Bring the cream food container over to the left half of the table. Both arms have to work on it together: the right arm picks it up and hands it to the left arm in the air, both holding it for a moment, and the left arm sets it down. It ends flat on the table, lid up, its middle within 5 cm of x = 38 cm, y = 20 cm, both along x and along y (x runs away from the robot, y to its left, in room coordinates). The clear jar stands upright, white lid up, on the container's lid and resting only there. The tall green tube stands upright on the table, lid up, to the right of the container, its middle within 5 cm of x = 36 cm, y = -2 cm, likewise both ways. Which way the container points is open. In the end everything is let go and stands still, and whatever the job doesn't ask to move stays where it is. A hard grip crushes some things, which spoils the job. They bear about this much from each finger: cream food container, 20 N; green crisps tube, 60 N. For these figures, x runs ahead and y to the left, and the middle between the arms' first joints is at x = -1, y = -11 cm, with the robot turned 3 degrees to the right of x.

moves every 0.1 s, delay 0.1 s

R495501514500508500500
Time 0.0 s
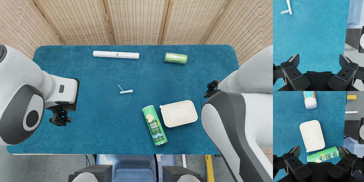C569 R564633286501600500496500400085e559549168 L437635288501600499500499400085e435549170

R489502528500517500500
R489503527500515500500
R487514531499518501500
R487525534498522501500
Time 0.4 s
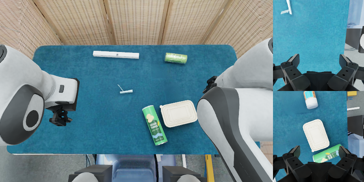C569 R562632290502600502486502401085e559547171 L437635288501600499500499400085e435549170

R491523527498518501500
R492530527498520501500
R491534528498523502500
R493528522499518502500
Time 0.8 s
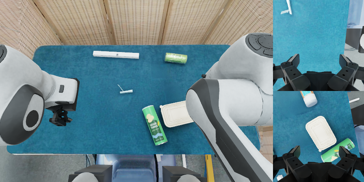C569 R559639298502600502466502406085e557543182 L437635288501600499500499400085e435549170

R493533522498520502500
R492537522499523502500
R493530518499519502500
R493535518499520501500
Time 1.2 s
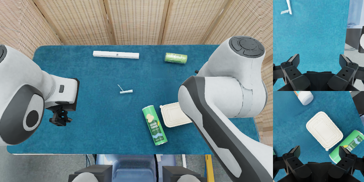C569 R557648304502600501448502415085e556541191 L437635288501600499500499400085e435549170

R493539519499522501500
R494532516499518501500
R494537516499520502500
R494541518499523502500
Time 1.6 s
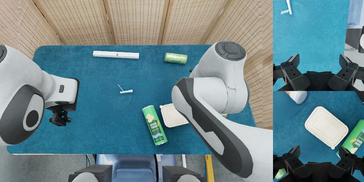C569 R555657307502600501433502426085e556540201 L437635288501600499500499400085e435549170

R495533515499518502500
R494538515499520502500
R494542517499522501500
R495534515499518501500
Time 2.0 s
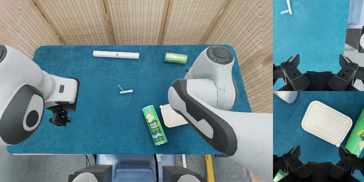C569 R554666311501600501420501440085e557540210 L437635288501600499500499400085e435549170

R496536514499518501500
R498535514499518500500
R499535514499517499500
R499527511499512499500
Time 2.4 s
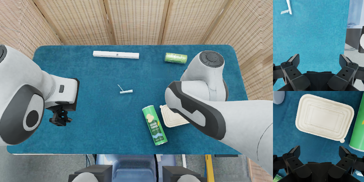C569 R552675314500600501410500457085e558542220 L437635288501600499500499400085e435549170

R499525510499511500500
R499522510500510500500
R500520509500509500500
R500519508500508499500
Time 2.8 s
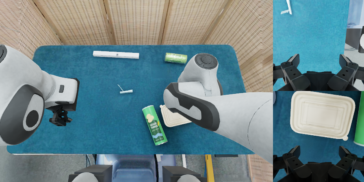C569 R551681315500600500406500466085e559543226 L437635288501600499500499400085e435549170

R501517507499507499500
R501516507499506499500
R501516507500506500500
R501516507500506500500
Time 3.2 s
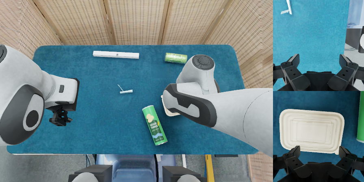C569 R551685317500600500404500474085e560544230 L437635288501600499500499400085e435549170

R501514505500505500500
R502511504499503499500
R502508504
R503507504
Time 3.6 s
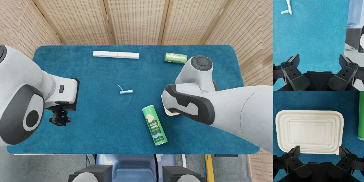C569 R551687317499600500403500477085e560545232 L437635288501600499500499400085e435549170

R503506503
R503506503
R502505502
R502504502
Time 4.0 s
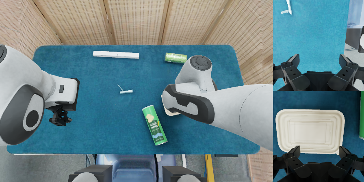C569 R551688318500600500402500478085e560546234 L437635288501600499500499400085e435549170

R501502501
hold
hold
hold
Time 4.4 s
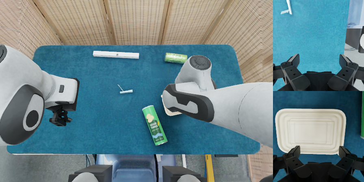C569 R551689318500600499402500478085e561546235 L437635288501600499500499400085e435549170

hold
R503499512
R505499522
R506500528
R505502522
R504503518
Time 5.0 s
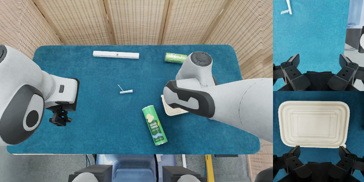C569 R552688324501600502402501478085e561547237 L437635288501600499500499400085e435549170

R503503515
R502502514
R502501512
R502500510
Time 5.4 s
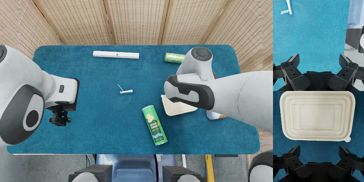C569 R553688329500600502402501479085e562549241 L437635288501600499500499400085e435549170

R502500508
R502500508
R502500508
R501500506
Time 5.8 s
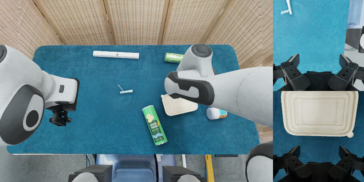C569 R554688332500600502402501479085e563550243 L437635288501600499500499400085e435549170

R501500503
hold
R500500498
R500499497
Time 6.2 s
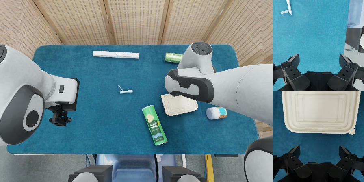C569 R555688334500600502402501479085e563551245 L437635288501600499500499400085e435549170

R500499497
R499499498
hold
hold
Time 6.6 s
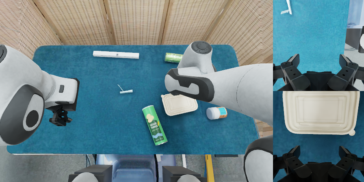C569 R555688334501600500402501479085e563551245 L437635288501600499500499400085e435549170

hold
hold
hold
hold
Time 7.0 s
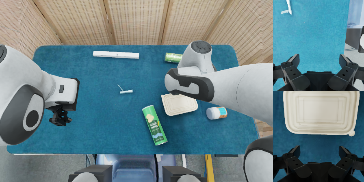C569 R555688334501600500402501478085e563551245 L437635288501600499500499400085e435549170

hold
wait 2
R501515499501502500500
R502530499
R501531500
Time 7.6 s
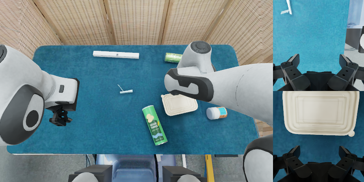C569 R554689333501600499402500478085e563551246 L437635288501600499500499400085e435549170

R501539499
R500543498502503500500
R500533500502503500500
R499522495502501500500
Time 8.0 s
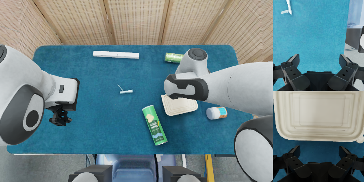C569 R555700332500600498402500478085e564555252 L437635288501600499500499400085e435549170

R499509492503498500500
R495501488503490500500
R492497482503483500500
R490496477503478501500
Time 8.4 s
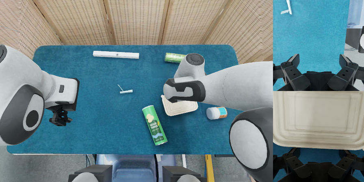C569 R555705330500600497404500473085e564557254 L437635288501600499500499400085e435549170

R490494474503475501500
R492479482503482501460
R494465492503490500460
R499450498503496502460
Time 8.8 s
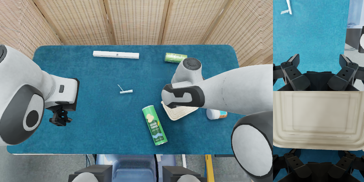C569 R551705326500600497412499453078e564556252 L437635288501600499500499400085e435549170

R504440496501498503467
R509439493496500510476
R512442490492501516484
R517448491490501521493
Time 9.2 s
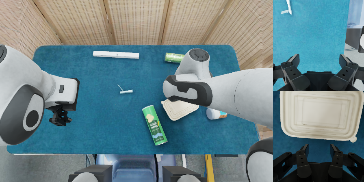C569 R552691326495600496413494451044e564550244 L437635288501600499500499400085e435549170

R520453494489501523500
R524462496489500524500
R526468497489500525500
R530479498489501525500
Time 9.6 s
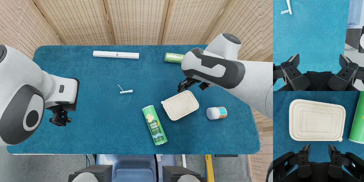C569 R558678324477596485416473453040e567548238 L437635288501600499500499400085e435549170

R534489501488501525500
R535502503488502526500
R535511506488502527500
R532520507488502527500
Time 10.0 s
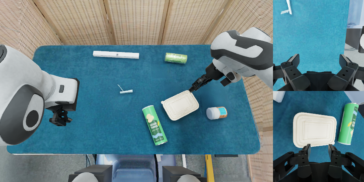C569 R571672321454584471426446459040e576552243 L437635288501600499500499400085e435549170

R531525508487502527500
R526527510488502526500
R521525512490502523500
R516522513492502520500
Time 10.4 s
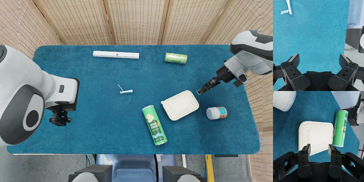C569 R581679319436566461442425469040e589564254 L437635288501600499500499400085e435549170

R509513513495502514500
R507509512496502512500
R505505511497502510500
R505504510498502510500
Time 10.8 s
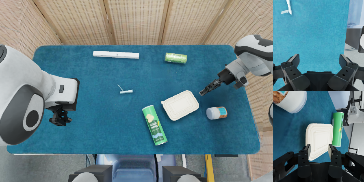C569 R585685320428555457451416474040e597576261 L437635288501600499500499400085e435549170

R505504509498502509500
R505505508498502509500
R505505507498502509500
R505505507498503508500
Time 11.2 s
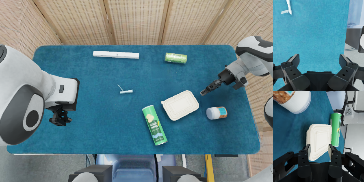C569 R587687321425548455458412477040e601583264 L437635288501600499500499400085e435549170

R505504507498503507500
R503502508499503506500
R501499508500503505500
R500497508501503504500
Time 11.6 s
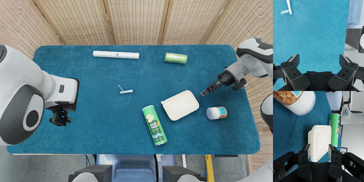C569 R588689320423543453462410480040e603588265 L437635288501600499500499400085e435549170

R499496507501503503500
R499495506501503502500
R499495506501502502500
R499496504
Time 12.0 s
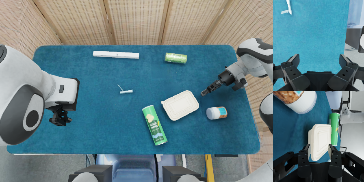C569 R588689321422542454463409480040e603589265 L437635288501600499500499400085e435549170

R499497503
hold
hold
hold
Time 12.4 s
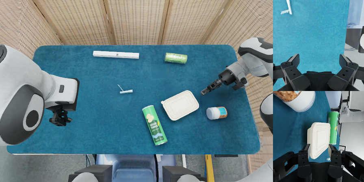C569 R588688322421542455464409480040e604589265 L437635288501600499500499400085e435549170

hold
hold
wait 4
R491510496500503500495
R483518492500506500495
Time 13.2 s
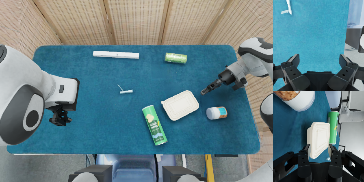C569 R588688322421541455464409480039e604589265 L437635288501600499500499400085e435549170

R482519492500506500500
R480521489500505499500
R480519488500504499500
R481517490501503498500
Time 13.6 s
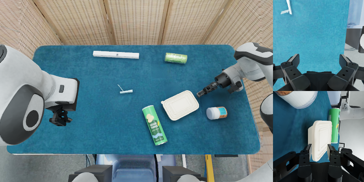C569 R584692321418540458465408482035e604589265 L437635288501600499500499400085e435549170

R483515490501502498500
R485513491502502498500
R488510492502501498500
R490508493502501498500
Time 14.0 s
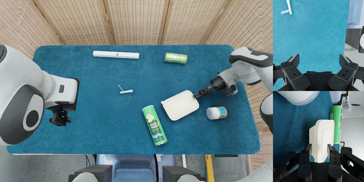C569 R579697319417539459465408484035e604589265 L437635288501600499500499400085e435549170

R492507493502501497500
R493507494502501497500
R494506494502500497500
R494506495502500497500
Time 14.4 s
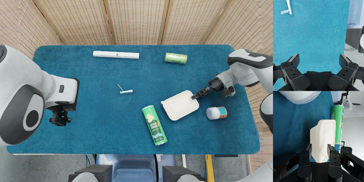C569 R578699318417539460465408484035e603589265 L437635288501600499500499400085e435549170

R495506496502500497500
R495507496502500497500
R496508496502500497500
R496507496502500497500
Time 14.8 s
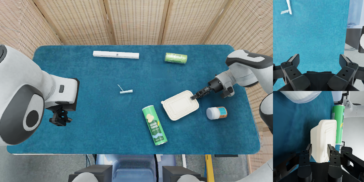C569 R577700318417539460465408484035e603589266 L437635288501600499500499400085e435549170

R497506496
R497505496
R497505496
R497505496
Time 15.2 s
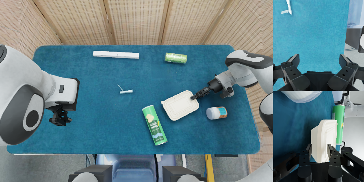C569 R577700318417539460465408483035e603589266 L437635288501600499500499400085e435549170

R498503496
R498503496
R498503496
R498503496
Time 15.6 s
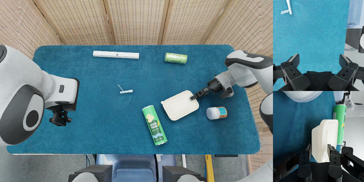C569 R576701318417540461464408482035e603589265 L437635288501600499500499400085e435549170

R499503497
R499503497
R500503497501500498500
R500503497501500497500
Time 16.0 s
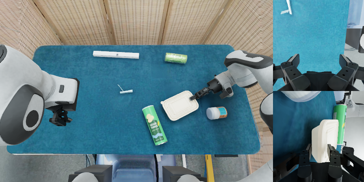C569 R576701317418541461463409482035e602588265 L437635288501600499500499400085e435549170

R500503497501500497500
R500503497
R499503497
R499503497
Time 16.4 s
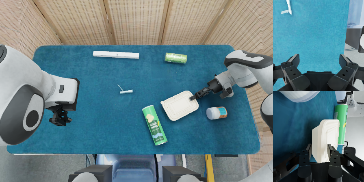C569 R576701317418543461461410481035e602586265 L437635288501600499500499400085e435549170

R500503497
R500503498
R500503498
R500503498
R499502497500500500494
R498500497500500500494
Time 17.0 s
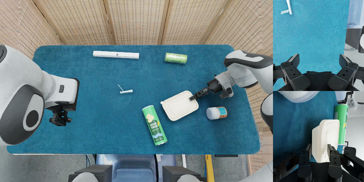C569 R576700317418543462461410481034e601586265 L437635288501600499500499400085e435549170

R498501497
R498503497
R499504498
R500504498
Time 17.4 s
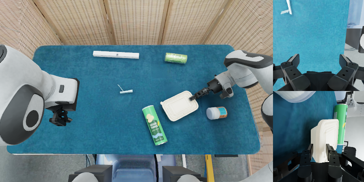C569 R575700317418543462461410481029e601585265 L437635288501600499500499400085e435549170

R500504498
R500503498
R500503498
R500503498
R500504498
R500503498
R500503498
R500503498
R500503498
R500503498
R500503498
R500503498
R500503498
R504499500500499499505
R508494502500499499505
R511489503
R515483506
R523473511499500502506
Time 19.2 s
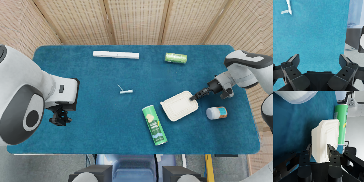C569 R576700317419544462460410481034e601585264 L437635288501600499500499400085e435549170

R529464514498501503506
R525468512498501504500
R518476509497501503500
R511484505497501503500
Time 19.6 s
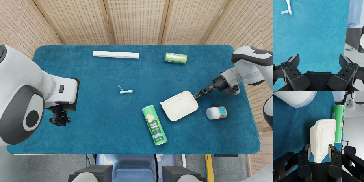C569 R582694320418544463461410480040e602584264 L437635288501600499500499400085e435549170

R505488503497500502500
R504489503497500502500
R504489503497500502500
R504491503497500502500
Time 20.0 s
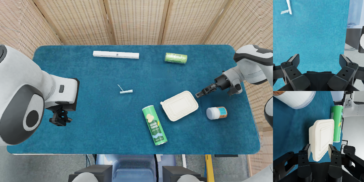C569 R583692320418543463461410481040e602584263 L437635288501600499500499400085e435549170

R504495503
R503499502
R501502501
R499503500
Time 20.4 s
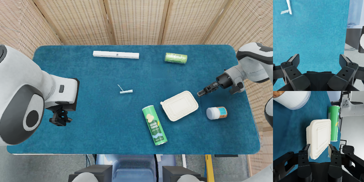C569 R584690321417542462462409483040e602584263 L437635288501600499500499400085e435549170

R499503500
hold
hold
hold
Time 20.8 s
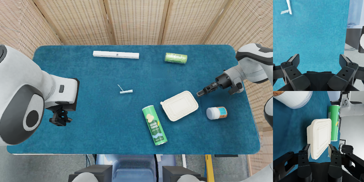C569 R583691321417541462463409483040e603586264 L437635288501600499500499400085e435549170

R501498499
R501499498
R501499498
R500499498
R500499498
R500499498
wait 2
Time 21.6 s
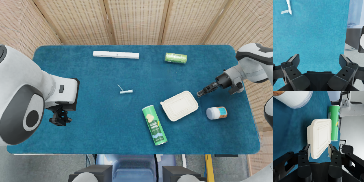C569 R584691321417541462463409483040e603586264 L437635288501600499500499400085e435549170

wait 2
R493507495500499500495
R487514492500498500495
R483520490500497500500
R485519493
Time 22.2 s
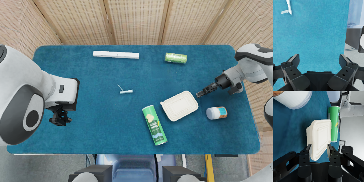C569 R582692320417540461464408483035e603586264 L437635288501600499500499400085e435549170

R486521495
R488520496
R490519497503500499500
R491519497503500499500
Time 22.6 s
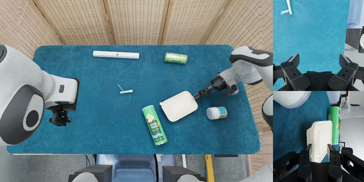C569 R578694317418539459464408484035e602586264 L437635288501600499500499400085e435549170

R491518498503500499500
R493515499503500499500
R494514500503500499500
R495514500503500500500
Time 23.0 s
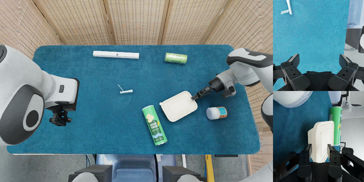C569 R577697316418540459463408484035e602586265 L437635288501600499500499400085e435549170

R495514500503500500500
R495515500503500500500
R495516501503500500500
R496517502503500499500
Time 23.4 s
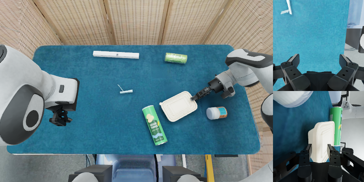C569 R576697316418540458464408484035e602586265 L437635288501600499500499400085e435549170

R496516502503500499500
R497514502503500500500
R498513502503500500500
R498512502503500500500
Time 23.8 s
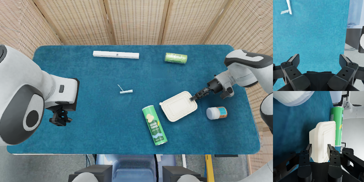C569 R575698316418540458463408484035e601586265 L437635288501600499500499400085e435549170

R498512502503500500500
R498510502
R499507501
R500504501
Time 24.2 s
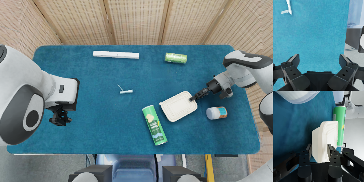C569 R575701316418541459463409482035e602587266 L437635288501600499500499400085e435549170

R500503501
R500503501
R502498502500502499500
R504492502500504499500
R503492501500503499500
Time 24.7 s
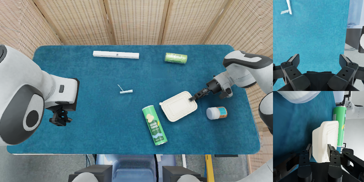C569 R575701316418541459464409482035e602587266 L437635288501600499500499400085e435549170

R501492501500503499500
R499491500
R499491500
R499491500
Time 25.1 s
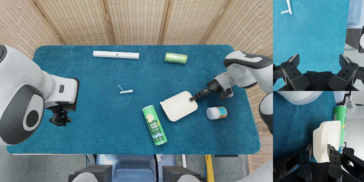C569 R576701316418541460463409482035e602587265 L437635288501600499500499400085e435549170

R499491500
R499491500
R499491500
R499492500
R499495499
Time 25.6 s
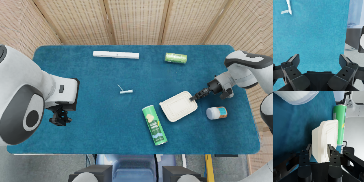C569 R576700316418541461463409482035e601586265 L437635288501600499500499400085e435549170

R499497499
hold
hold
hold
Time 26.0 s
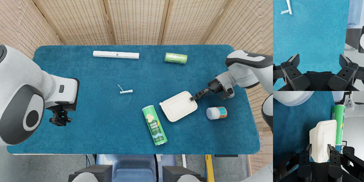C569 R575698316418542461462409482035e601584264 L437635288501600499500499400085e435549170

R500502501
R501501502
R500501502
R500501501
R500501501
R501501501
R501501501
R501501501
R501501501
R501501501
R501501501
R500501501
R500501502
R499503501
R497505500
R496506499
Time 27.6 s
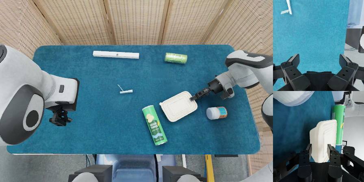C569 R575699316418542462462409483035e601585264 L437635288501600499500499400085e435549170

R496507499
R496507499
R497506499
R498504499
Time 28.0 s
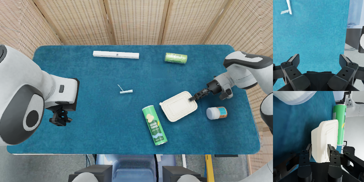C569 R575700316418541461462409483035e601586265 L437635288501600499500499400085e435549170

R498503499
R498503499
R498503499
R498503499
R498503499
R498503499
R498503499
R498503499500500502500
R497503499499500504500
R497503499499500504500
R498503499499500504500
R499503499
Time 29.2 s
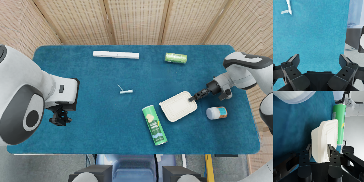C569 R574701316417540461463408484035e601586265 L437635288501600499500499400085e435549170

R499503499
R499503499
R500503499
R500503499
R500503499
R498501498500499502494
R497500498500499502494
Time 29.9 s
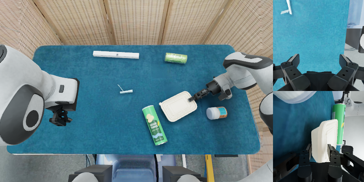C569 R574701316416539462464408484034e601587265 L437635288501600499500499400085e435549170

R497501498
R497503498
R497503498
R497503498
R497503498
R497503498
R497503498
R497503498
R497503498
R497503498
R497503498
R497503498
R497503498
R497503498
R497503498
R497503498
R497503498
R497482498
R497461498
R497461498
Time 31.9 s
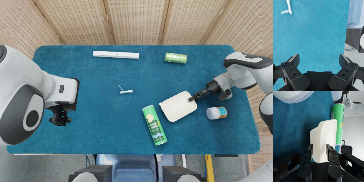C569 R574700316416539462465408484029e601586265 L437635288501600499500499400085e435549170

R498464496
R499471494
R499478492
R499485493
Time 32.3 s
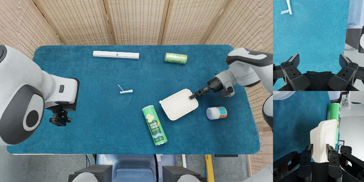C569 R573693317416539461465408483029e600582264 L437635288501600499500499400085e435549170

R500491495
R501496497
hold
hold
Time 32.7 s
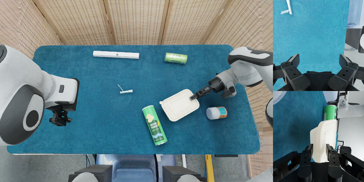C569 R573690315416538461465408484029e599580262 L437635288501600499500499400085e435549170

R500501502
R500501502
R499501502
R500501502
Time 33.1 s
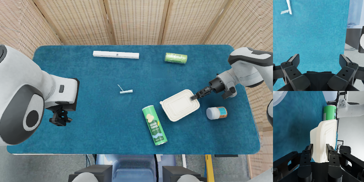C569 R573690314416538461466408484029e600580262 L437635288501600499500499400085e435549170

R500501502
R501502502
R501502502
R501502502
R501502502
R501502502
R501502502
R501502502
R501502501
hold
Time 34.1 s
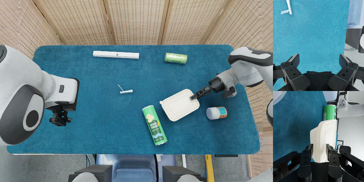C569 R573690315416538461466408484029e600580262 L437635288501600499500499400085e435549170

hold
hold
hold
hold
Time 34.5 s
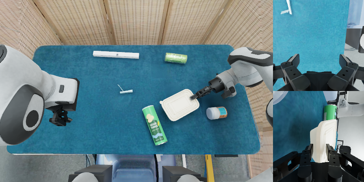C569 R573691315416538461466407484029e600580262 L437635288501600499500499400085e435549170

hold
R492486498 L505503503496498497476
R484473496 L510506506491496495476
R478463494 L514509508487495492480
R471458490500499499500 L516510512484493491490
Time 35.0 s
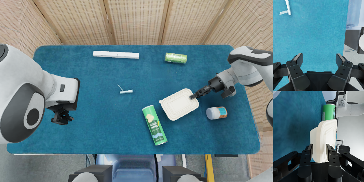C569 R571688316416537461467407484029e599579262 L438636288503600496501496400066e435548173

R465457486500498498500 L517510515483493491500
R462460483500497498500 L517509517483493491500
R458465481500497497500 L518509517482493491500
R456469479500498497500 L518508517482492491500
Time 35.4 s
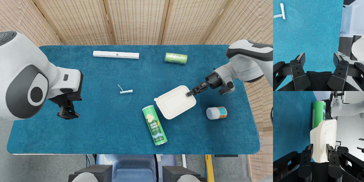C569 R563677315416536459468407484029e594572259 L442639290512598483505482402061e435543185

R456472479500498498500 L518508517482492492500
R456475479501498497500 L518508518482493492500
R456478480501499497500 L518508519482493492500
R456481481501499497500 L518508519482493492500
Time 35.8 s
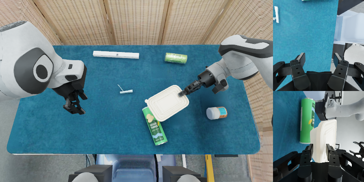C569 R551669312418535456469406483029e589565256 L446642293520593470509468406061e434541199

R455484481501499496500 L517508519482493493500
R455486481502499496500 L517508519481493493500
R455487481502499496500 L517508519481494494500
R455488481502499496500 L517508520481494494500
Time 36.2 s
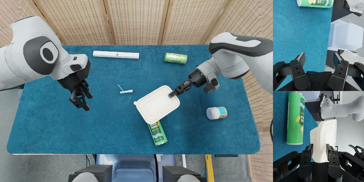C569 R536662309419534453470406483029e582560252 L451645296530584456512451414061e434541216

R455489480502500496500 L517509520481494494500
R456491481502500495500 L517509520481494494500
R456492481502500495500 L517509520481494494500
R455493481502499495500 L516509520481495495500
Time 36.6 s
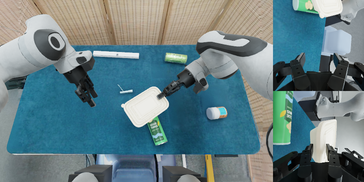C569 R523658306420534450471406482029e576556250 L455648299537574444512436424061e434544230

R456494481502499496500 L516508520481495495500
R470498484502500496500 L518510522479495494500
R485502488502501496500 L519511524476494494500
R497504491502502496500 L521513525474494493500
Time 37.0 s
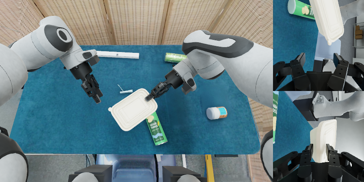C569 R510655302422535448471406481029e571553247 L460650302544560433511423438061e435550245

R502505494502503497500 L521515526473495493500
R502505494502503497500 L522516526472496493500
R502505494502503497500 L523516526472496494500
R502503494502502498500 L517512522480498495500
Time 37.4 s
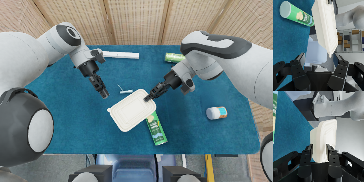C569 R510655302422536449469407481029e570553246 L466654306551538423508409460061e435561261

R501501495 L516510519481498496500
R501500497 L515506515482499496500
L515503513483498496500
L511503512487499497500
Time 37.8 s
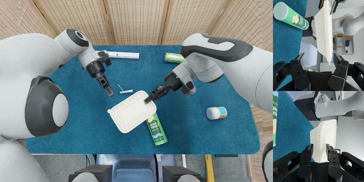C569 R510656300422538450467408481029e569551244 L470658309553523418505403476061e435571271

L510502509489499497500
L509500506490499498500
L509499504489499498500
L509499503489499498500
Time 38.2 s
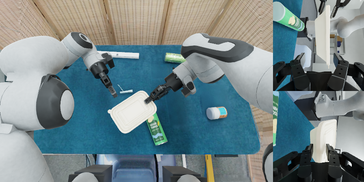C569 R510656300422539451467408480029e569551244 L474659309554512416503401488061e434578276

L510499502489499497500
L509500502490499497500
L507500504492499498500
L504499506495499499500
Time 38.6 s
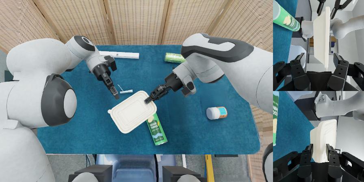C569 R510656300422539451467408480029e569551244 L476659308554503416501400497061e435581277

L502498507497499499500
L501497507
L501496507
R500499502 L502497506
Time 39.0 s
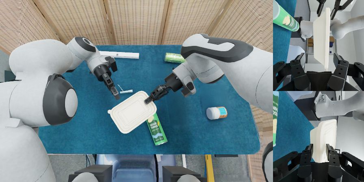C569 R510656300422538450468408480029e569551244 L477660308554502416500400498061e434582278

R500499502 L502498505
R500499502 L501500504
R500499502 L501501502
hold
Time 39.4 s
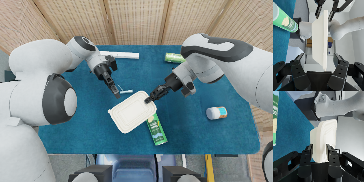C569 R510656300422538451468408480029e569551244 L477659310555500416500400500061e434583279

hold
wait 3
L508499489500499501500
L517499479500497501500
L521499472500497501500
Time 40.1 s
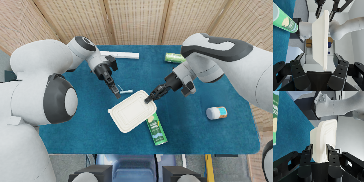C569 R510656301422538451468408480029e569551245 L478659309555499416499400501061e434584279

L523500467502497502500
L518500473503498502500
L515500474504498502500
L513500476504498502500
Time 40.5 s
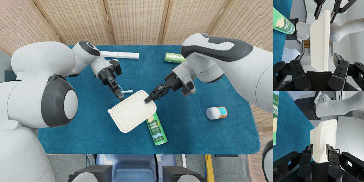C569 R510656301422538451468408480029e569551245 L483659304555497417499400503061e436580277

L511501477504498501500
L509502481504498501500
L508503482505498501500
L507503484505498501500
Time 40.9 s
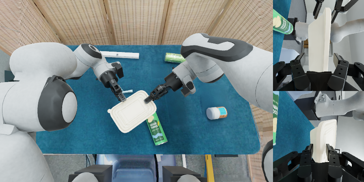C569 R510656301422538451468408480029e569551245 L486658300555497417500400504061e437577275

L508503483505498500500
L508503483505498500500
L508503483505499500500
L507504484505499500500
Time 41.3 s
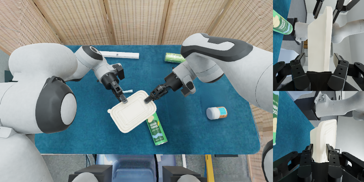C569 R510656301422538450468408480029e569551245 L487658298556497417500400504061e437576274

L506503486505499500500
L504504489505498500500
L503504490506498500500
L502504491506498500500
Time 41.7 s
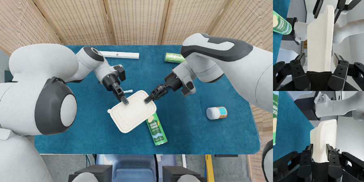C569 R510656301422538450468407480029e569551245 L488658296556496417501400505061e438575273

L501503491505499500500
L501503492505499500500
L501503492504499500500
L500502494503500500500
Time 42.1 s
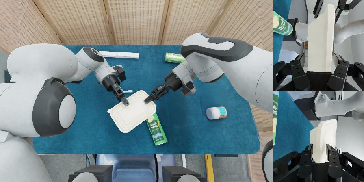C569 R510656301422538450468407480029e569551245 L489658295557499418501400502061e438573272

L499501496
L499501498
L498502500
L499502501
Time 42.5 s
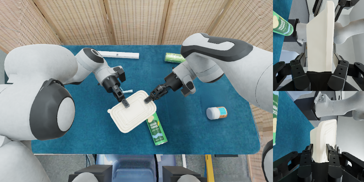C569 R510656301422538450468407480029e569551245 L489658293557500418500400500061e438571271

L499502501
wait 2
L500501501500500500492
L500501501500500500492
hold
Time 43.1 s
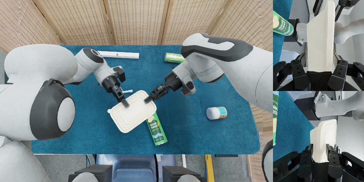C569 R510656301422538450468407480029e569551245 L489659293557501418501400500055e439571271

hold
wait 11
L500500500500500500491
R499500499 L500500500500500500491
hold
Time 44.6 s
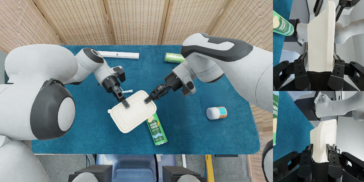C569 R510656301422538450468407480029e569551245 L489659294557501418501400500047e439571271

hold
hold
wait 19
R499500499500500500540
R499500499500500500540
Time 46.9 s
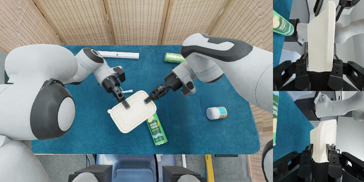C569 R510656301422538450468407480029e569551245 L489659293557501418501400499044e439572271

R499500500500500500540
R501499501500501500540
R502499503500501500537
R502500503500501500528
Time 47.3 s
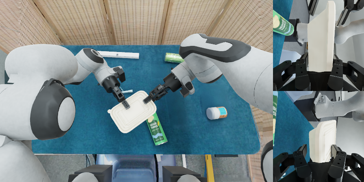C569 R509656300423538449468408480060e569551244 L489659293557501418501400500044e439572271

R502500503500501500520
R502500503500501500512
R502500503
R501500502
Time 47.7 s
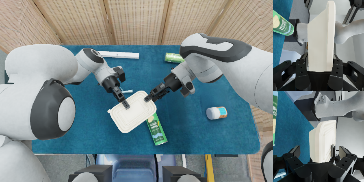C569 R509656300423538450468408480085e569551244 L489659293557501418501400500044e439572271

hold
hold
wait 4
R511494509
R522489516
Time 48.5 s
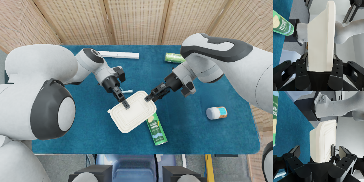C569 R510656300422538450467408480085e569551244 L489659293557501418501400500044e439572271

R526487518
R538492514502498498500
R546499509505495497500
R540503504505495497500
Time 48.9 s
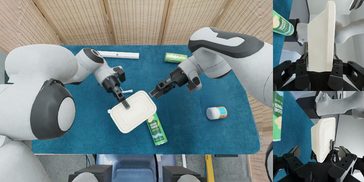C569 R517653306422540453466408479085e571551244 L489659293557501418501400500044e438572271

R536506500508492496500 L485501502501503500500
R533509496512490494500 L470502504502507501500
R531509494513489493500 L459502506502509501500
R533511494516489491500 L451503507503514501500
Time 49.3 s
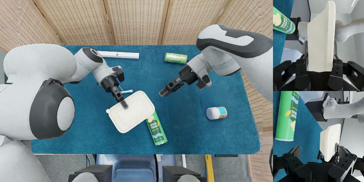C569 R527654307426547453463412471085e572551243 L486660294555503417502400498044e438572271

R536514494518488490500 L447504507504518501500
R533514493516490491500 L454505506503518501500
R534515491516489490500 L455507507503520501500
R536517489517488489500 L454508507504521501500
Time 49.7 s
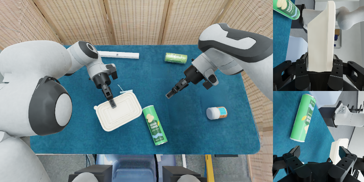C569 R535657307434560454459421455085e570549240 L472661295543509410505400492044e436574273

R532516489515488490500 L458508506503519500500
R533516488515488490500 L457508507503520500500
R535517488516487490500 L455509507503521500500
R532515488514488491500 L460508507503519500500
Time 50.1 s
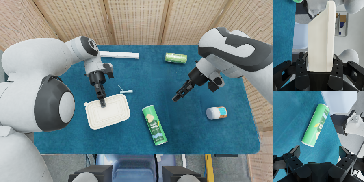C569 R542660306443570458457431442085e569547236 L461664297529515405505401486044e436576275

R534516488514486490500 L459509507503520500500
R536516488514485488500 L457510507503521500500
R532515489513486489500 L461509506503519500500
R533515488513486489500 L460512507503520499500
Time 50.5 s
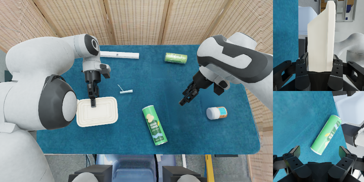C569 R551665305454581463458443429085e567545231 L449667298511520403503402480044e436579276

R535516487513485489500 L458516508504521499500
R532514488512486490500 L463516508504519499500
R533514488511485489500 L462519508505519499500
R535515488512484487500 L460521507505521498500
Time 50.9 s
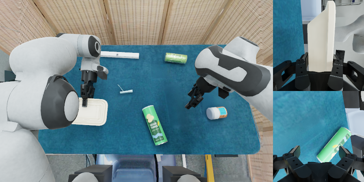C569 R560669304468590469462458418085e564543227 L436672300491526404498403474044e437579276

R531513489510485489500 L464519505504519499500
R532514488510484488500 L464522503504519498500
R535514488510483487500 L463525502504521498500
R532513489509484488500 L467522501504519498500
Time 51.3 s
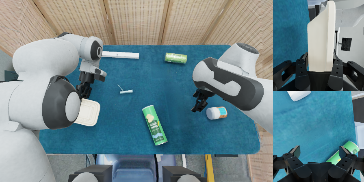C569 R569674302482595475468471410085e563542223 L426679303475532409492405469044e438580277

R531513489509484489500 L471526499502516498500
R532512489508484488500 L474531498502514498500
R532512490508484488500 L475533499501513499500
R536514489508482486500 L480532498500509499500
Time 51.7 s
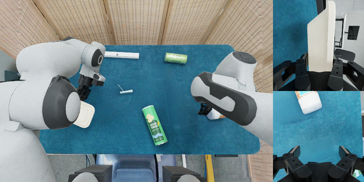C569 R577678301496598483477482404085e562542221 L419688304463537415485407466044e438580277

R539516489509480484500 L485529498499506500500
R530512490506485488500 L489518498499504500500
R528511490505486488500 L490509499498503500500
R527510492505487488500 L490502500499503501500
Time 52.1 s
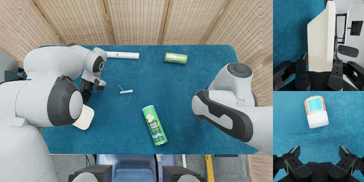C569 R586682299511599490490492401085e562542220 L417696304460538417483408466044e438583279

R527509494506487488500 L490499501499503501500
R519508494504490492500 L490498502
R516507494503492493500 L491498501
R514507496502492493500 L493499501
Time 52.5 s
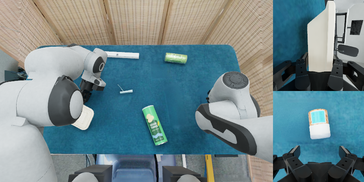C569 R593684298522598496499496400085e563542219 L416697304459538417483407466044e438584279

R513507497502492494500 L495499500
R512508497502493495500 L498500500
R511509498502494496500
R510509498502494496500
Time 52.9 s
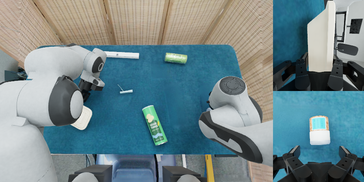C569 R597684297529596500506499400085e563542219 L414696304457537418483407467044e438584279

R510510498502494496500
R508510498501495497500
R505509498500496499500
R502508499500497500500
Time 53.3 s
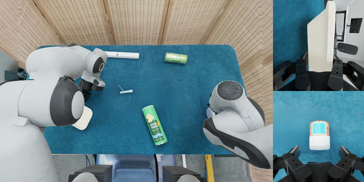C569 R600685297534594503509500400085e564542220 L415696304457537418483407467044e438584279

R501507500
R501506500
R501506500
R501506500
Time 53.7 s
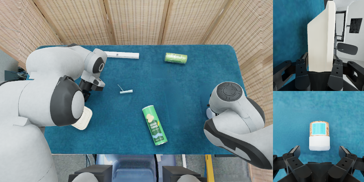C569 R600686297535594504510500401085e565542220 L414697304457537418483407467044e438584279

R501504500
R500502500
hold
R500499502
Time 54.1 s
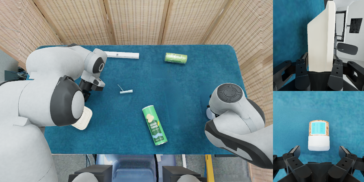C569 R600687296534594504511500401085e566542221 L414697304457537418483407467044e438584279

R501499502
R501499502
R501499501
R501499501
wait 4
L500499500500500500524
L500499500500500500524
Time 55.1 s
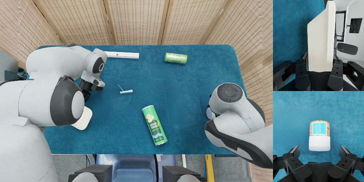C569 R600687297534594504512500401085e566542222 L414697304457537418483407467044e438584279

L500499500500500500521
L500499500500500500511
hold
hold
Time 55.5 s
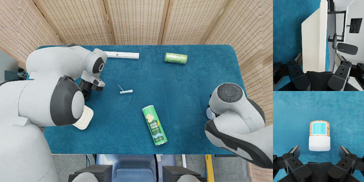C569 R601687297534594504512500401085e566542222 L414697304457537418483407467068e438584279

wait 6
R505514500 L501502502505500497500
R510528501 L502505503509500495500
R511533502 L502505503510500495500
R512542504500500503500 L505502508507499496500
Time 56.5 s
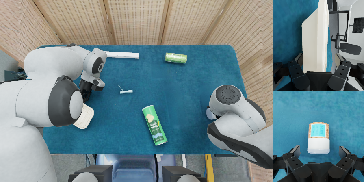C569 R603690296536593504512500401085e569543224 L415698305458542420480409463067e438583278

R511547507500499504500 L509499513504499498500
R509542508500499503500 L511500514
R504530508500500503500 L515502521501499499517
R499518509501500503500 L517502526500499500517
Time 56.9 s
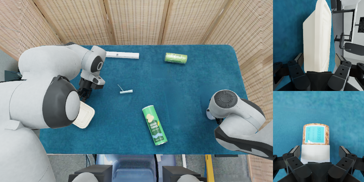C569 R607701295536593503513499401085e578548233 L416698308458547422478412459069e437581277

R497508509502500503500 L522491525499498497514
R497502507 L526479522497498495505
R497500505 L525477516497498494500
R497500504 L528471511497498491500
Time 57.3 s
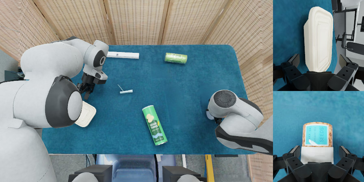C569 R607704296535594503512499401085e581550237 L420694314459549423475413458085e438582278

R497500503 L531466506496498487500
R498500502 L534460502496498484500
L526469501497498488500
L528470499497498487500
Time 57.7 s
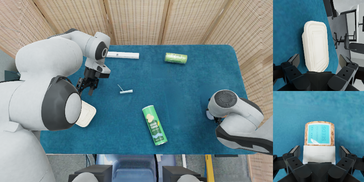C569 R607704297534594505513500401085e581550237 L428686317464552422465415460085e439579276

L533472496497498486500
L539471494496498483500
L531477495497498487500
L534479494497499487500
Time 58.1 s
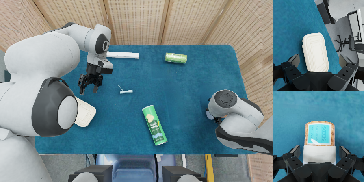C569 R607704297534594505513501401085e581550237 L436678317471555422454420461085e439575273

L538480492498499485500
L545480490497499483500
L534483490498499487500
L535485489498500487500
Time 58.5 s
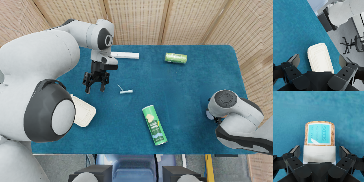C569 R607704297533594505513501401085e581550237 L447673317478559422444427461085e439572271

L539488487498500485500
L546489486498500483500
L535492488499500487500
L537496489500500486500
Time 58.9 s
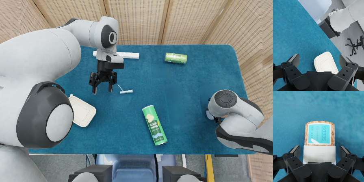C569 R607704297533594505513501401085e581550237 L458669315484560422434435463085e440569269

L540499489501500485500
L547501488501500483500
L536501489501499487500
L537503489502500486500
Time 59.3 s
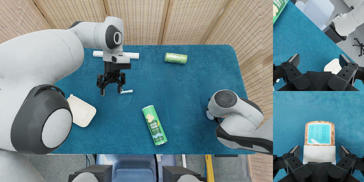C569 R607704297533594505513501401085e581550237 L469669312491563423425444464085e441567267

L540506489502500485500
L546507488502500483500
L535506490502500487500
L536508489502500486500
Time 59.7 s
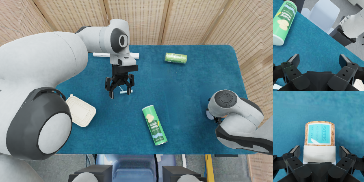C569 R607704297533594505513501401085e581550237 L480670310498565424418456464085e442566266

L539511490503500485500
L545513489503500483500
L534510490502500487500
L534512490502500487500
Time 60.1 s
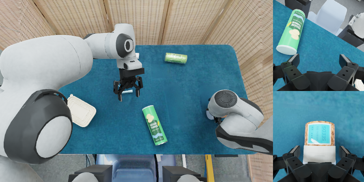C569 R607704297533594505513501401085e581550237 L489673308504567426412467465085e442566266

L537516491503500486500
L540519492503500484500
L534516492502500487500
L530516493502500489500
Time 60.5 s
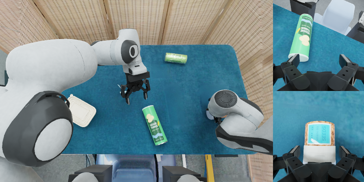C569 R607704297533594505513501401085e581550237 L500677305512569429408481466085e443566265

L527517496502500490500
L525516497501499490500
L524515497501499491500
L521514497500499492500
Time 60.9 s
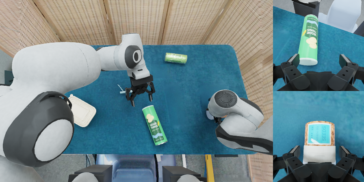C569 R607704297533594505513501401085e581550237 L506681304516571431406490468085e444566266

L519512498500499493500
L518511498499499494500
L517510498499498494500
L517510498500498494500
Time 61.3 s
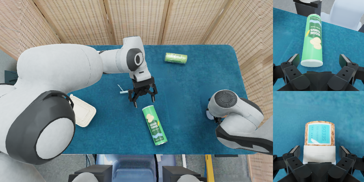C569 R607704297533594505513501401085e581550237 L509684304519571432405495469085e444567267

L517510498500498494500
L514508498499498495500
L512507499499498497500
L510506500498498497500
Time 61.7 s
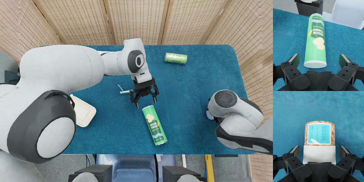C569 R607704297533594505513501401085e581550237 L512685303520571432405498469085e444568267

L509505500498498498500
L509505500498498498500
L509504500498498498500
L508504501499498498500
L506503501
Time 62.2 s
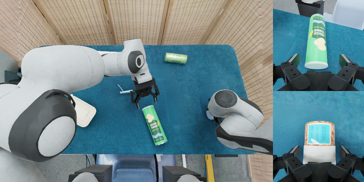C569 R607704297533594505512501401085e581550237 L513686303522570432405499468085e444568268

L504502502
L501500502
L500499503
L499499502
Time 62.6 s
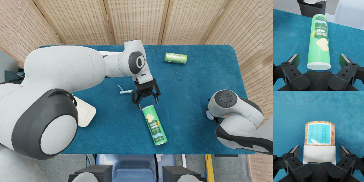C569 R607704297533594505513500401085e581550237 L514687303524569432406500467085e445569268

hold
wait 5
L502510493
L505521487
L506529482
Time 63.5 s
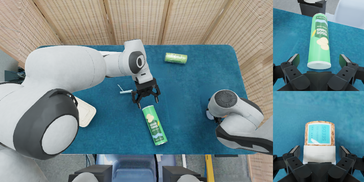C569 R607704297533594505513500401085e581550237 L514687303523570432405500467085e445569268

L507533482
L505530484
L503521490
L501516492
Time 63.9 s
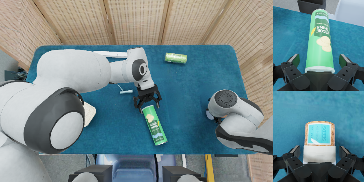C569 R607704297533594505513500401085e581550237 L516695298523569431405499468085e447572270

L501513494
L501512494
L501512494
L502512494
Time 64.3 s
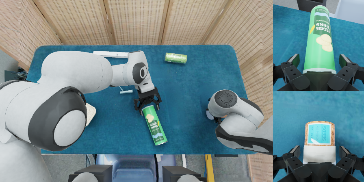C569 R607704297533594505513500401085e581550237 L517699296523569431405499468085e447574271

L502512494
L501511494
L501510494
L500507496
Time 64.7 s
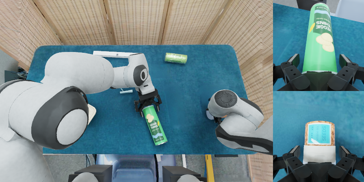C569 R607704297533594505513500401085e581550237 L517702295523569431405499468085e448575272

L500505497
L500503498
L500503498
L500503498
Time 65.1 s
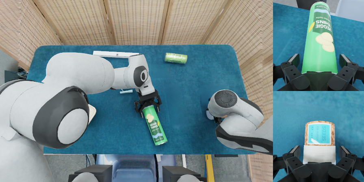C569 R607704297533594505513500401085e581550237 L517702295523569431405499468085e448575272

L500502498
hold
hold
hold
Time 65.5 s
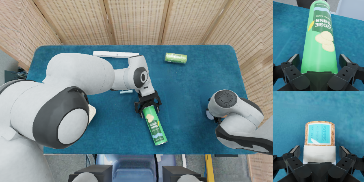C569 R607704297533594505513500401085e581550237 L517704294523569432406500467085e448575272

L500498500
L500497500
L500497500
L500497500
L500498500
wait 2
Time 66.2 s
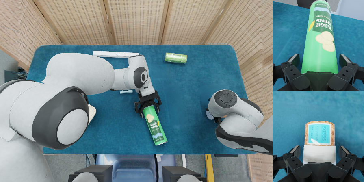C569 R607704297533594505513500401085e581550237 L518703295523570432406500467085e448575272

hold
hold
L499500499500500500460
L499500500500500500460
L500500500500500500460
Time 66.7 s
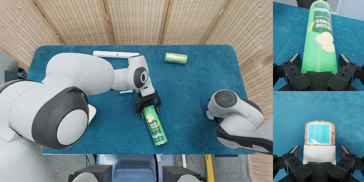C569 R607704297533594505513500401085e581550237 L518703294523570432405500467076e448574272

L500500500500500500460
L500500500500500500460
L500500500500500500460
L500500500500500500460
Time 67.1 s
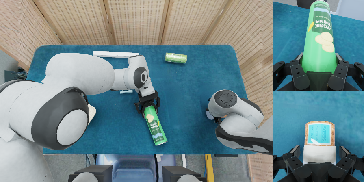C569 R607704297533594505513500401085e581550237 L517703294523570432405500467061e448574272

L500500500500500500460
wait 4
L496482500501500503490
L491464500503499505490
L488457501507498512490
L485455499510497518490
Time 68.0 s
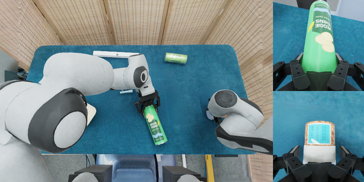C569 R607704297533594505513500401085e581550237 L517700295523571434406499467061e448571270

L483458497512496522490
L481463495514496525490
L480468496515496525490
L478472499516495525490
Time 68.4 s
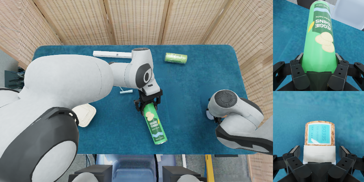C569 R607704297533594505513500401085e581550237 L515689295514580441408489463061e449562260

L477474501518494524490
L476474503519493523490
L475474503520493522490
L474474504521492521490
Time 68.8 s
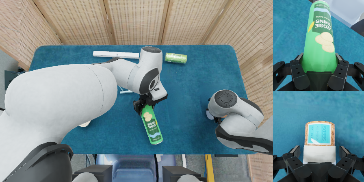C569 R607704297533594505513500401085e581550237 L509681295495590456414474456061e451553247

L474474504521492520490
L474474504522492520490
L474475504523492519490
L474475504523492518490
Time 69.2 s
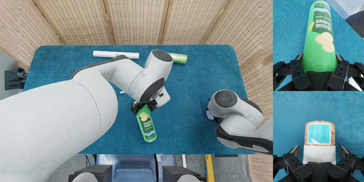C569 R607704297533594505513500401085e581550237 L503675295481594471422468446061e451548238

L473476505524492516490
L472476505524492515490
L471477506525492514490
L471477506526492514490
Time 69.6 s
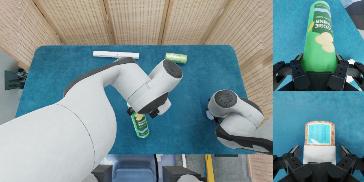C569 R607704297533594505513500401085e581550237 L495669295465593491433468433061e450544227

L472478505526493513490
L472479505527493512490
L472480504527494511490
L472481505528494510490
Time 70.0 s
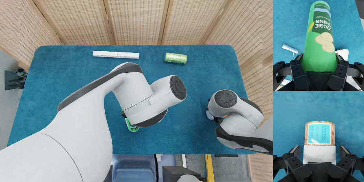C569 R607704297533594505513500401085e581550237 L486664296452588509441476423061e448542218

L471484505528495510490
L471485505529495509490
L472494505523497506490
L475501505517498503490
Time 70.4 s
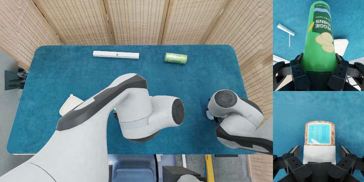C569 R607704297533594505513500401085e581550237 L477662296442577527447489416061e446541211

L478505506511499501490
L481505508509499500490
L486502509507499500490
L492501510506499500490
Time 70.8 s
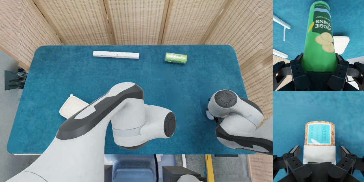C569 R607704297533594505513500401085e581550237 L471665296440573532448495415061e446541209

L497501510505499499490
L500502510505499499490
L501504510505500499490
L502505510504500499490
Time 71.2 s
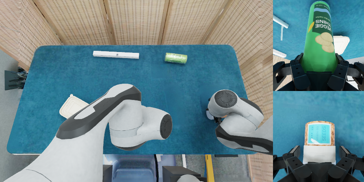C569 R607704297533594505513500401085e581550237 L469666295440573533448496415061e446541209

L502507510504499499490
L503505511503499499490
L503503511503499499490
L503501511503499499490
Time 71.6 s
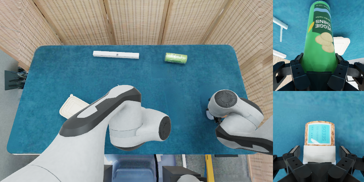C569 R607704297533594505513500401085e581550237 L468669295440573534448497415061e446541210

L504499512504499499490
L504498512504500499490
L504497512504500500490
L503498510
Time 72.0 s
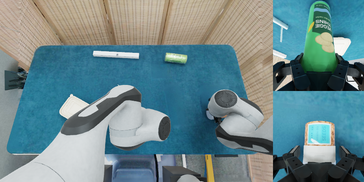C569 R607704297533594505513500401085e581550237 L468669295440573534448498415061e446541211

L503499508
L502499505
L501499503
hold
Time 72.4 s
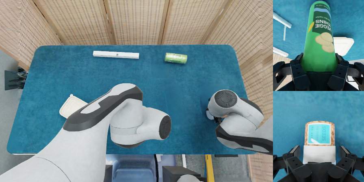C569 R607704297533594505513500401085e581550237 L469669298441572536448500415061e446541212

hold
L498499499
L498498499
L498498499
L498499499
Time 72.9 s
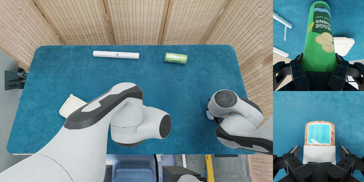C569 R607704297533594505513500401085e581550237 L470669298441572536448500414061e447541213

L499499499
hold
hold
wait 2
R500500500500500500460 L501499499500500500524
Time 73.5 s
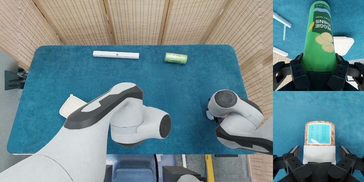C569 R607704297533594505513500401085e581550237 L469669298440572536448500414061e447541213

R500500500500500500460 L501499499500500500524
R500500500500500500460 L501499499500500500524
R500500500500500500460 L501499499500500500517
R500500500500500500460 L501500499500500499507
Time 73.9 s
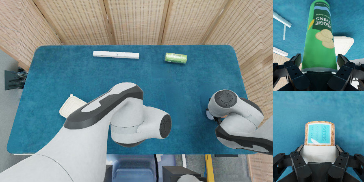C569 R607704297533594505513500401062e581550237 L469669298440572536449500414081e447541213

R500500500500500500460
R500500500500500500460
R500500500500500500460
hold
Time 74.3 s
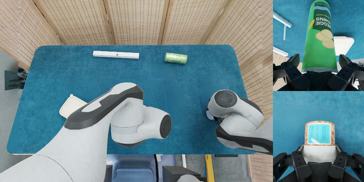C569 R607704297533594505513500401060e581550237 L469669298440572536448500414084e447541213

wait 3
R487483511498499501490 L510488492
R475466522496498501490 L521475486
R458454530491494503490 L521457481499499498500
R449446532488491503490 L516442480499500498500
R450450528488490503490 L501439482498498494500
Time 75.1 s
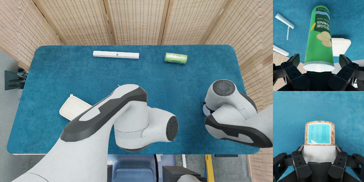C569 R601700301530595499512496401060e577548236 L474665295441573535450501413084e446541209

R456458523489490504490 L488442484498497491500
R463467520490491504490 L478447485497496489500
R477478515493493503490 L477463487497497492500
R477481515493494504490 L472469484497497491500
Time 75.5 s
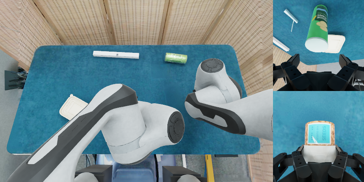C569 R584687308526596489521484404060e567545231 L475647292447578533454506411084e438542192

R473482516492494505490 L470473480496496491500
R466480518491494506490 L467472478495495489500
R471483518493495504490 L472477481496497491500
R468485519493495505490 L470478481496497490500
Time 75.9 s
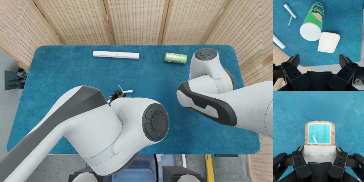C569 R575682310522596482527476407060e565545231 L468638288453584528461509408084e430545179

R466486518492495506490 L467479479496497490500
R461486519491494507490 L463479477495496488500
R469489519493495506490 L469484480495497491500
R468489519493495507490 L468486479495497490500
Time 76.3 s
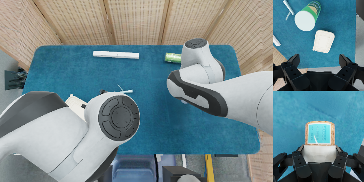C569 R564678312519595476533470410060e563545233 L459630284461589524468511406084e423551168

R466490518492495507490 L465488478495496490500
R461488519491495508490 L460488477495495488500
R468490518493496507490 L466490481496497490500
R466491518493496507490 L464492480496497490500
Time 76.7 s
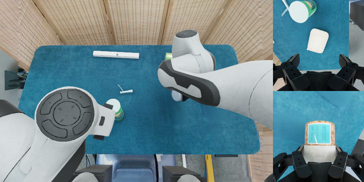C569 R553675314515594469540465415060e563547237 L450625280469593518475511404084e417557160

R464491518492496508490 L462494478495496490500
R459490518491495508490 L458495477494495489500
R467492518493496507490 L466497481495496490500
R466492518493496507490 L465500481495496490500
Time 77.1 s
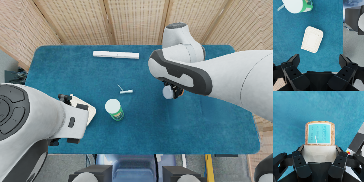C569 R539671316510592461547461421060e563550243 L437622274479597513484510402084e414565152

R464492517492496508490 L463502479494495490500
R459491517492496509490 L459504477493494489500
R467493517494497508490 L466504481495496491500e503515486
R465493516493497508490 L465506481495496491500e504513487
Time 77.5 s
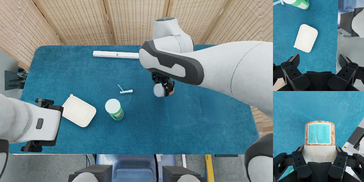C569 R528669318506589455553459426060e563554249 L427622269489599507492506401084e414570147

R463493516493497509490 L463509480494496491500
R458493516492497510490 L457511478493495491500
R467494516494497508490 L463509482495496493500
R465495515493497508490 L474505487496498496500
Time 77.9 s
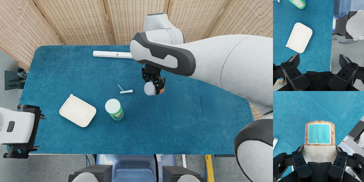C569 R516667319501586449559458431060e562558255 L418625265500600502499502400084e415573144

R463495515493497509490 L485501492
R457494515492497510490 L490499495
R466495515494498509490 L492498496498502502500
R464496514494498509490 L492498496498502502500
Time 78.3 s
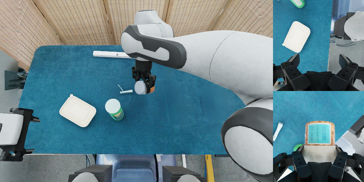C569 R504666319497582443565458437060e560564261 L415626263503600501502501400084e416574143

R463496514493498510490 L493498497
R458496513492497511490 L494498498
R466497514494498509490 L496499499
R464498513494498509490 L497500500
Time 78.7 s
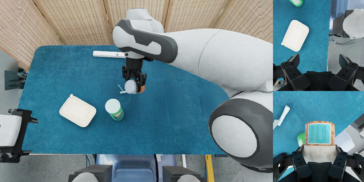C569 R492665319492577437571460442060e557570267 L413625262502600500500500400084e416574143

R462498512493499510490
R457497511493498511490
R466498512494499509490
R464499511494499509490
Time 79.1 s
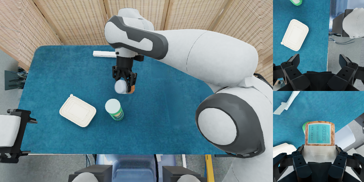C569 R480664319488572432577463447060e553577272 L412625262501600499500499400084e417574143

R462499511494499510490
R457499510493499511490
R466500511495500509490 Le495503499
R464501509494500510490 Le494504499
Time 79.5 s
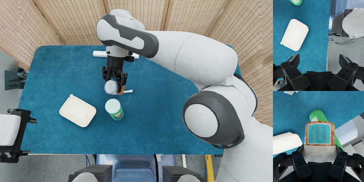C569 R470663318485568428581467451060e549583275 L412625262501600499500499400084e417573144

R462501508494500511490
R458501507493499512490 L502500501
R466502508495500510490 L503499501
R464503506495500510490 L503499501
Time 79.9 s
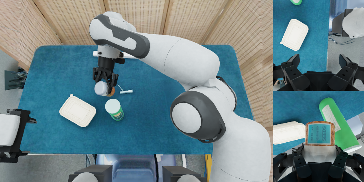C569 R456663316480561423585472456060e542592278 L412625262501600499500499400084e416573144

R463504505494501511490 L502499500
R459504503493500512490
R467504505495501510490
R466506502495501510490
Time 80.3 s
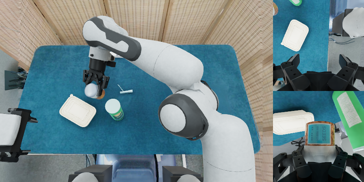C569 R446664314477555420588478459060e536599279 L412625262501600499499499400084e415573144

R465507500495502511490
R461507497494501513490
R470507500495502510490
R470510497495502510490
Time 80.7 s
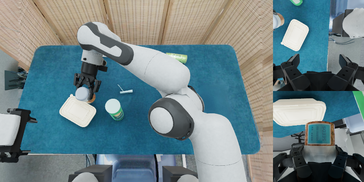C569 R433666309472548417591485462060e529608279 L412625262502600499500499400084e415574144

R469511493495502511490
R466512490494502513490
R472510495496503510490
R473514492497504509490
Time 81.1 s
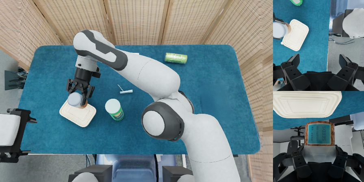C569 R424668303470540413593492464060e525615277 L413625262502600499500499400084e415574144

R475516489498505507490
R477515487498505507490 Le495503499
R481514486499504505490 Le495503499
R487510491499503504490
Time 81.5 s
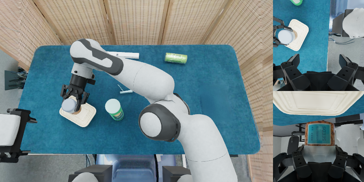C569 R416672296467535412593497464060e523617277 L412625262501600499500499400084e415574144

R493511497500503503490
R496513502500504502490
R497511506500504501490
R499513508500504501490
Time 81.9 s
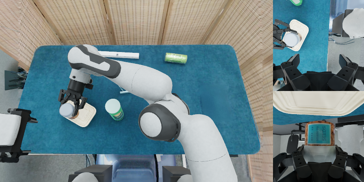C569 R414675292467534412593499464060e523617277 L413625262502600499500499400084e414574144

R500513509500504501490
R499514510501504501490
R500514511501504501490
R500515511501504501490
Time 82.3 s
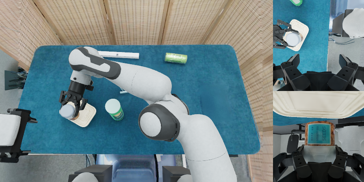C569 R414678292466533412593499464060e523619277 L413625262501600499500499400084e414574144

R500516512502504501490
R500514512502503500490
R500511512502503500490
R500509512502503500490
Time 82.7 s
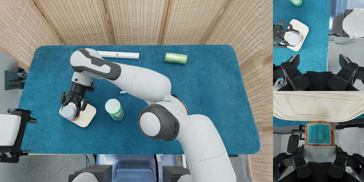C569 R414680291466532412593499464060e523620277 L413625262501600499500499400084e414574144

R499507513502503500490
R499507513502503500490
R499507513502503500490
R499507511502503500490
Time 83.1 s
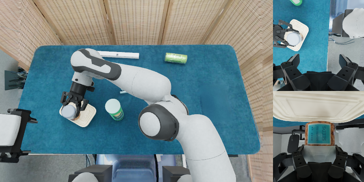C569 R414680292466532412593499463060e522620277 L413625262501600499500499400084e414574144

R499506507
R499504503
hold
hold
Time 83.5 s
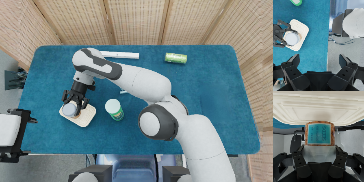C569 R413682294463533413592500461060e523622277 L413625262501600499500499400084e414574144

hold
hold
hold
hold
hold
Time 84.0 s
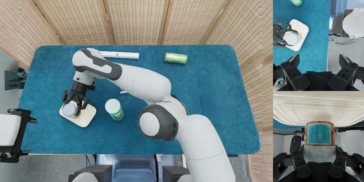C569 R413683294463534413592500461060e522622277 L413625262501600499500499400084e414574144

R501498500
R501498500500500500525
R501498500500500500525
R501498500500500500525
R501499500500500500519
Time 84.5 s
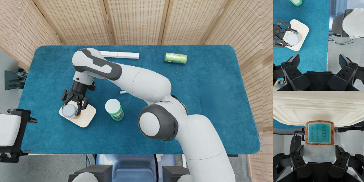C569 R413682294463534413592500461066e522622277 L413625262501600499500499400084e414574144

R502500500500500500511
R502501500
R502501500
R502501499
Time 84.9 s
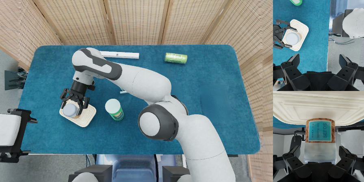C569 R413682295463534413592500461085e522621277 L413625262501600499500499400084e414574144

R501501499
R501501498
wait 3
R502488504
R503476507
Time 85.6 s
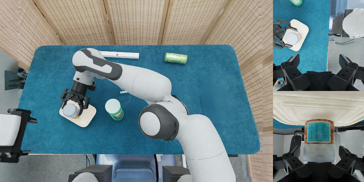C569 R414682294463534413592500461085e523621277 L413625262501600499500499400084e414574144

R504465510
R505457509
R507448509
R508441508497499498500
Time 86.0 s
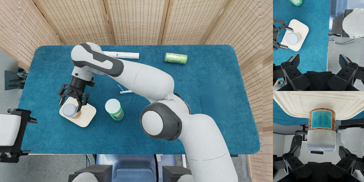C569 R414676297462535414592503460085e524618277 L413625262501600499500499400084e414574144

R507454505497499498500
R504470502496500498500
R501485499496500499500
R500493497495500499500
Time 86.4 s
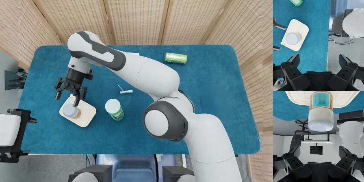C569 R416662300463538415592502461085e525612277 L413625262501600499500499400084e414574144

R500496496494500499500
R500496496494500499500
R499497498495500500500
R499499500497501500500
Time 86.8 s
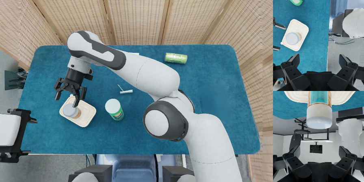C569 R416661299464536414592501462085e525611277 L413625262501600499500499400084e414574144

R498500502
R498500503
R498499502
R498500501
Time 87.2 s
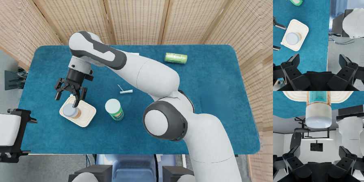C569 R416661299463533413592500461085e525612277 L413625262501600499500499400084e414574144

hold
hold
hold
hold
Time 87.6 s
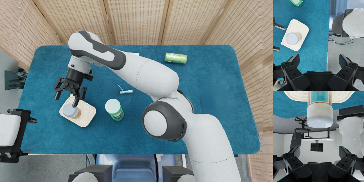C569 R415661299463534413592500461085e525612277 L413625262501600499500499400084e414574144

hold
hold
hold
hold
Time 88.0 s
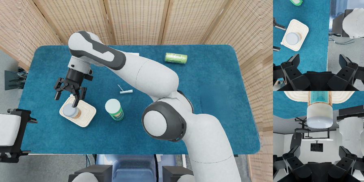C569 R415661299463534413592500461085e525613277 L413625262501600499500499400084e414574144

hold
hold
hold
hold
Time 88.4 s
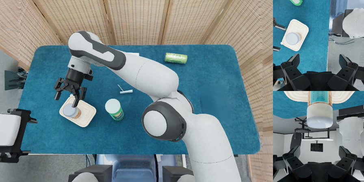C569 R415661299463534413592500461085e525613277 L413625262501600499500499400084e414574144

hold
hold
hold
hold
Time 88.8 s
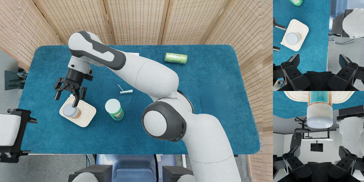C569 R415661299463534413592500461085e525613277 L413625262501600499500499400084e414574144

done
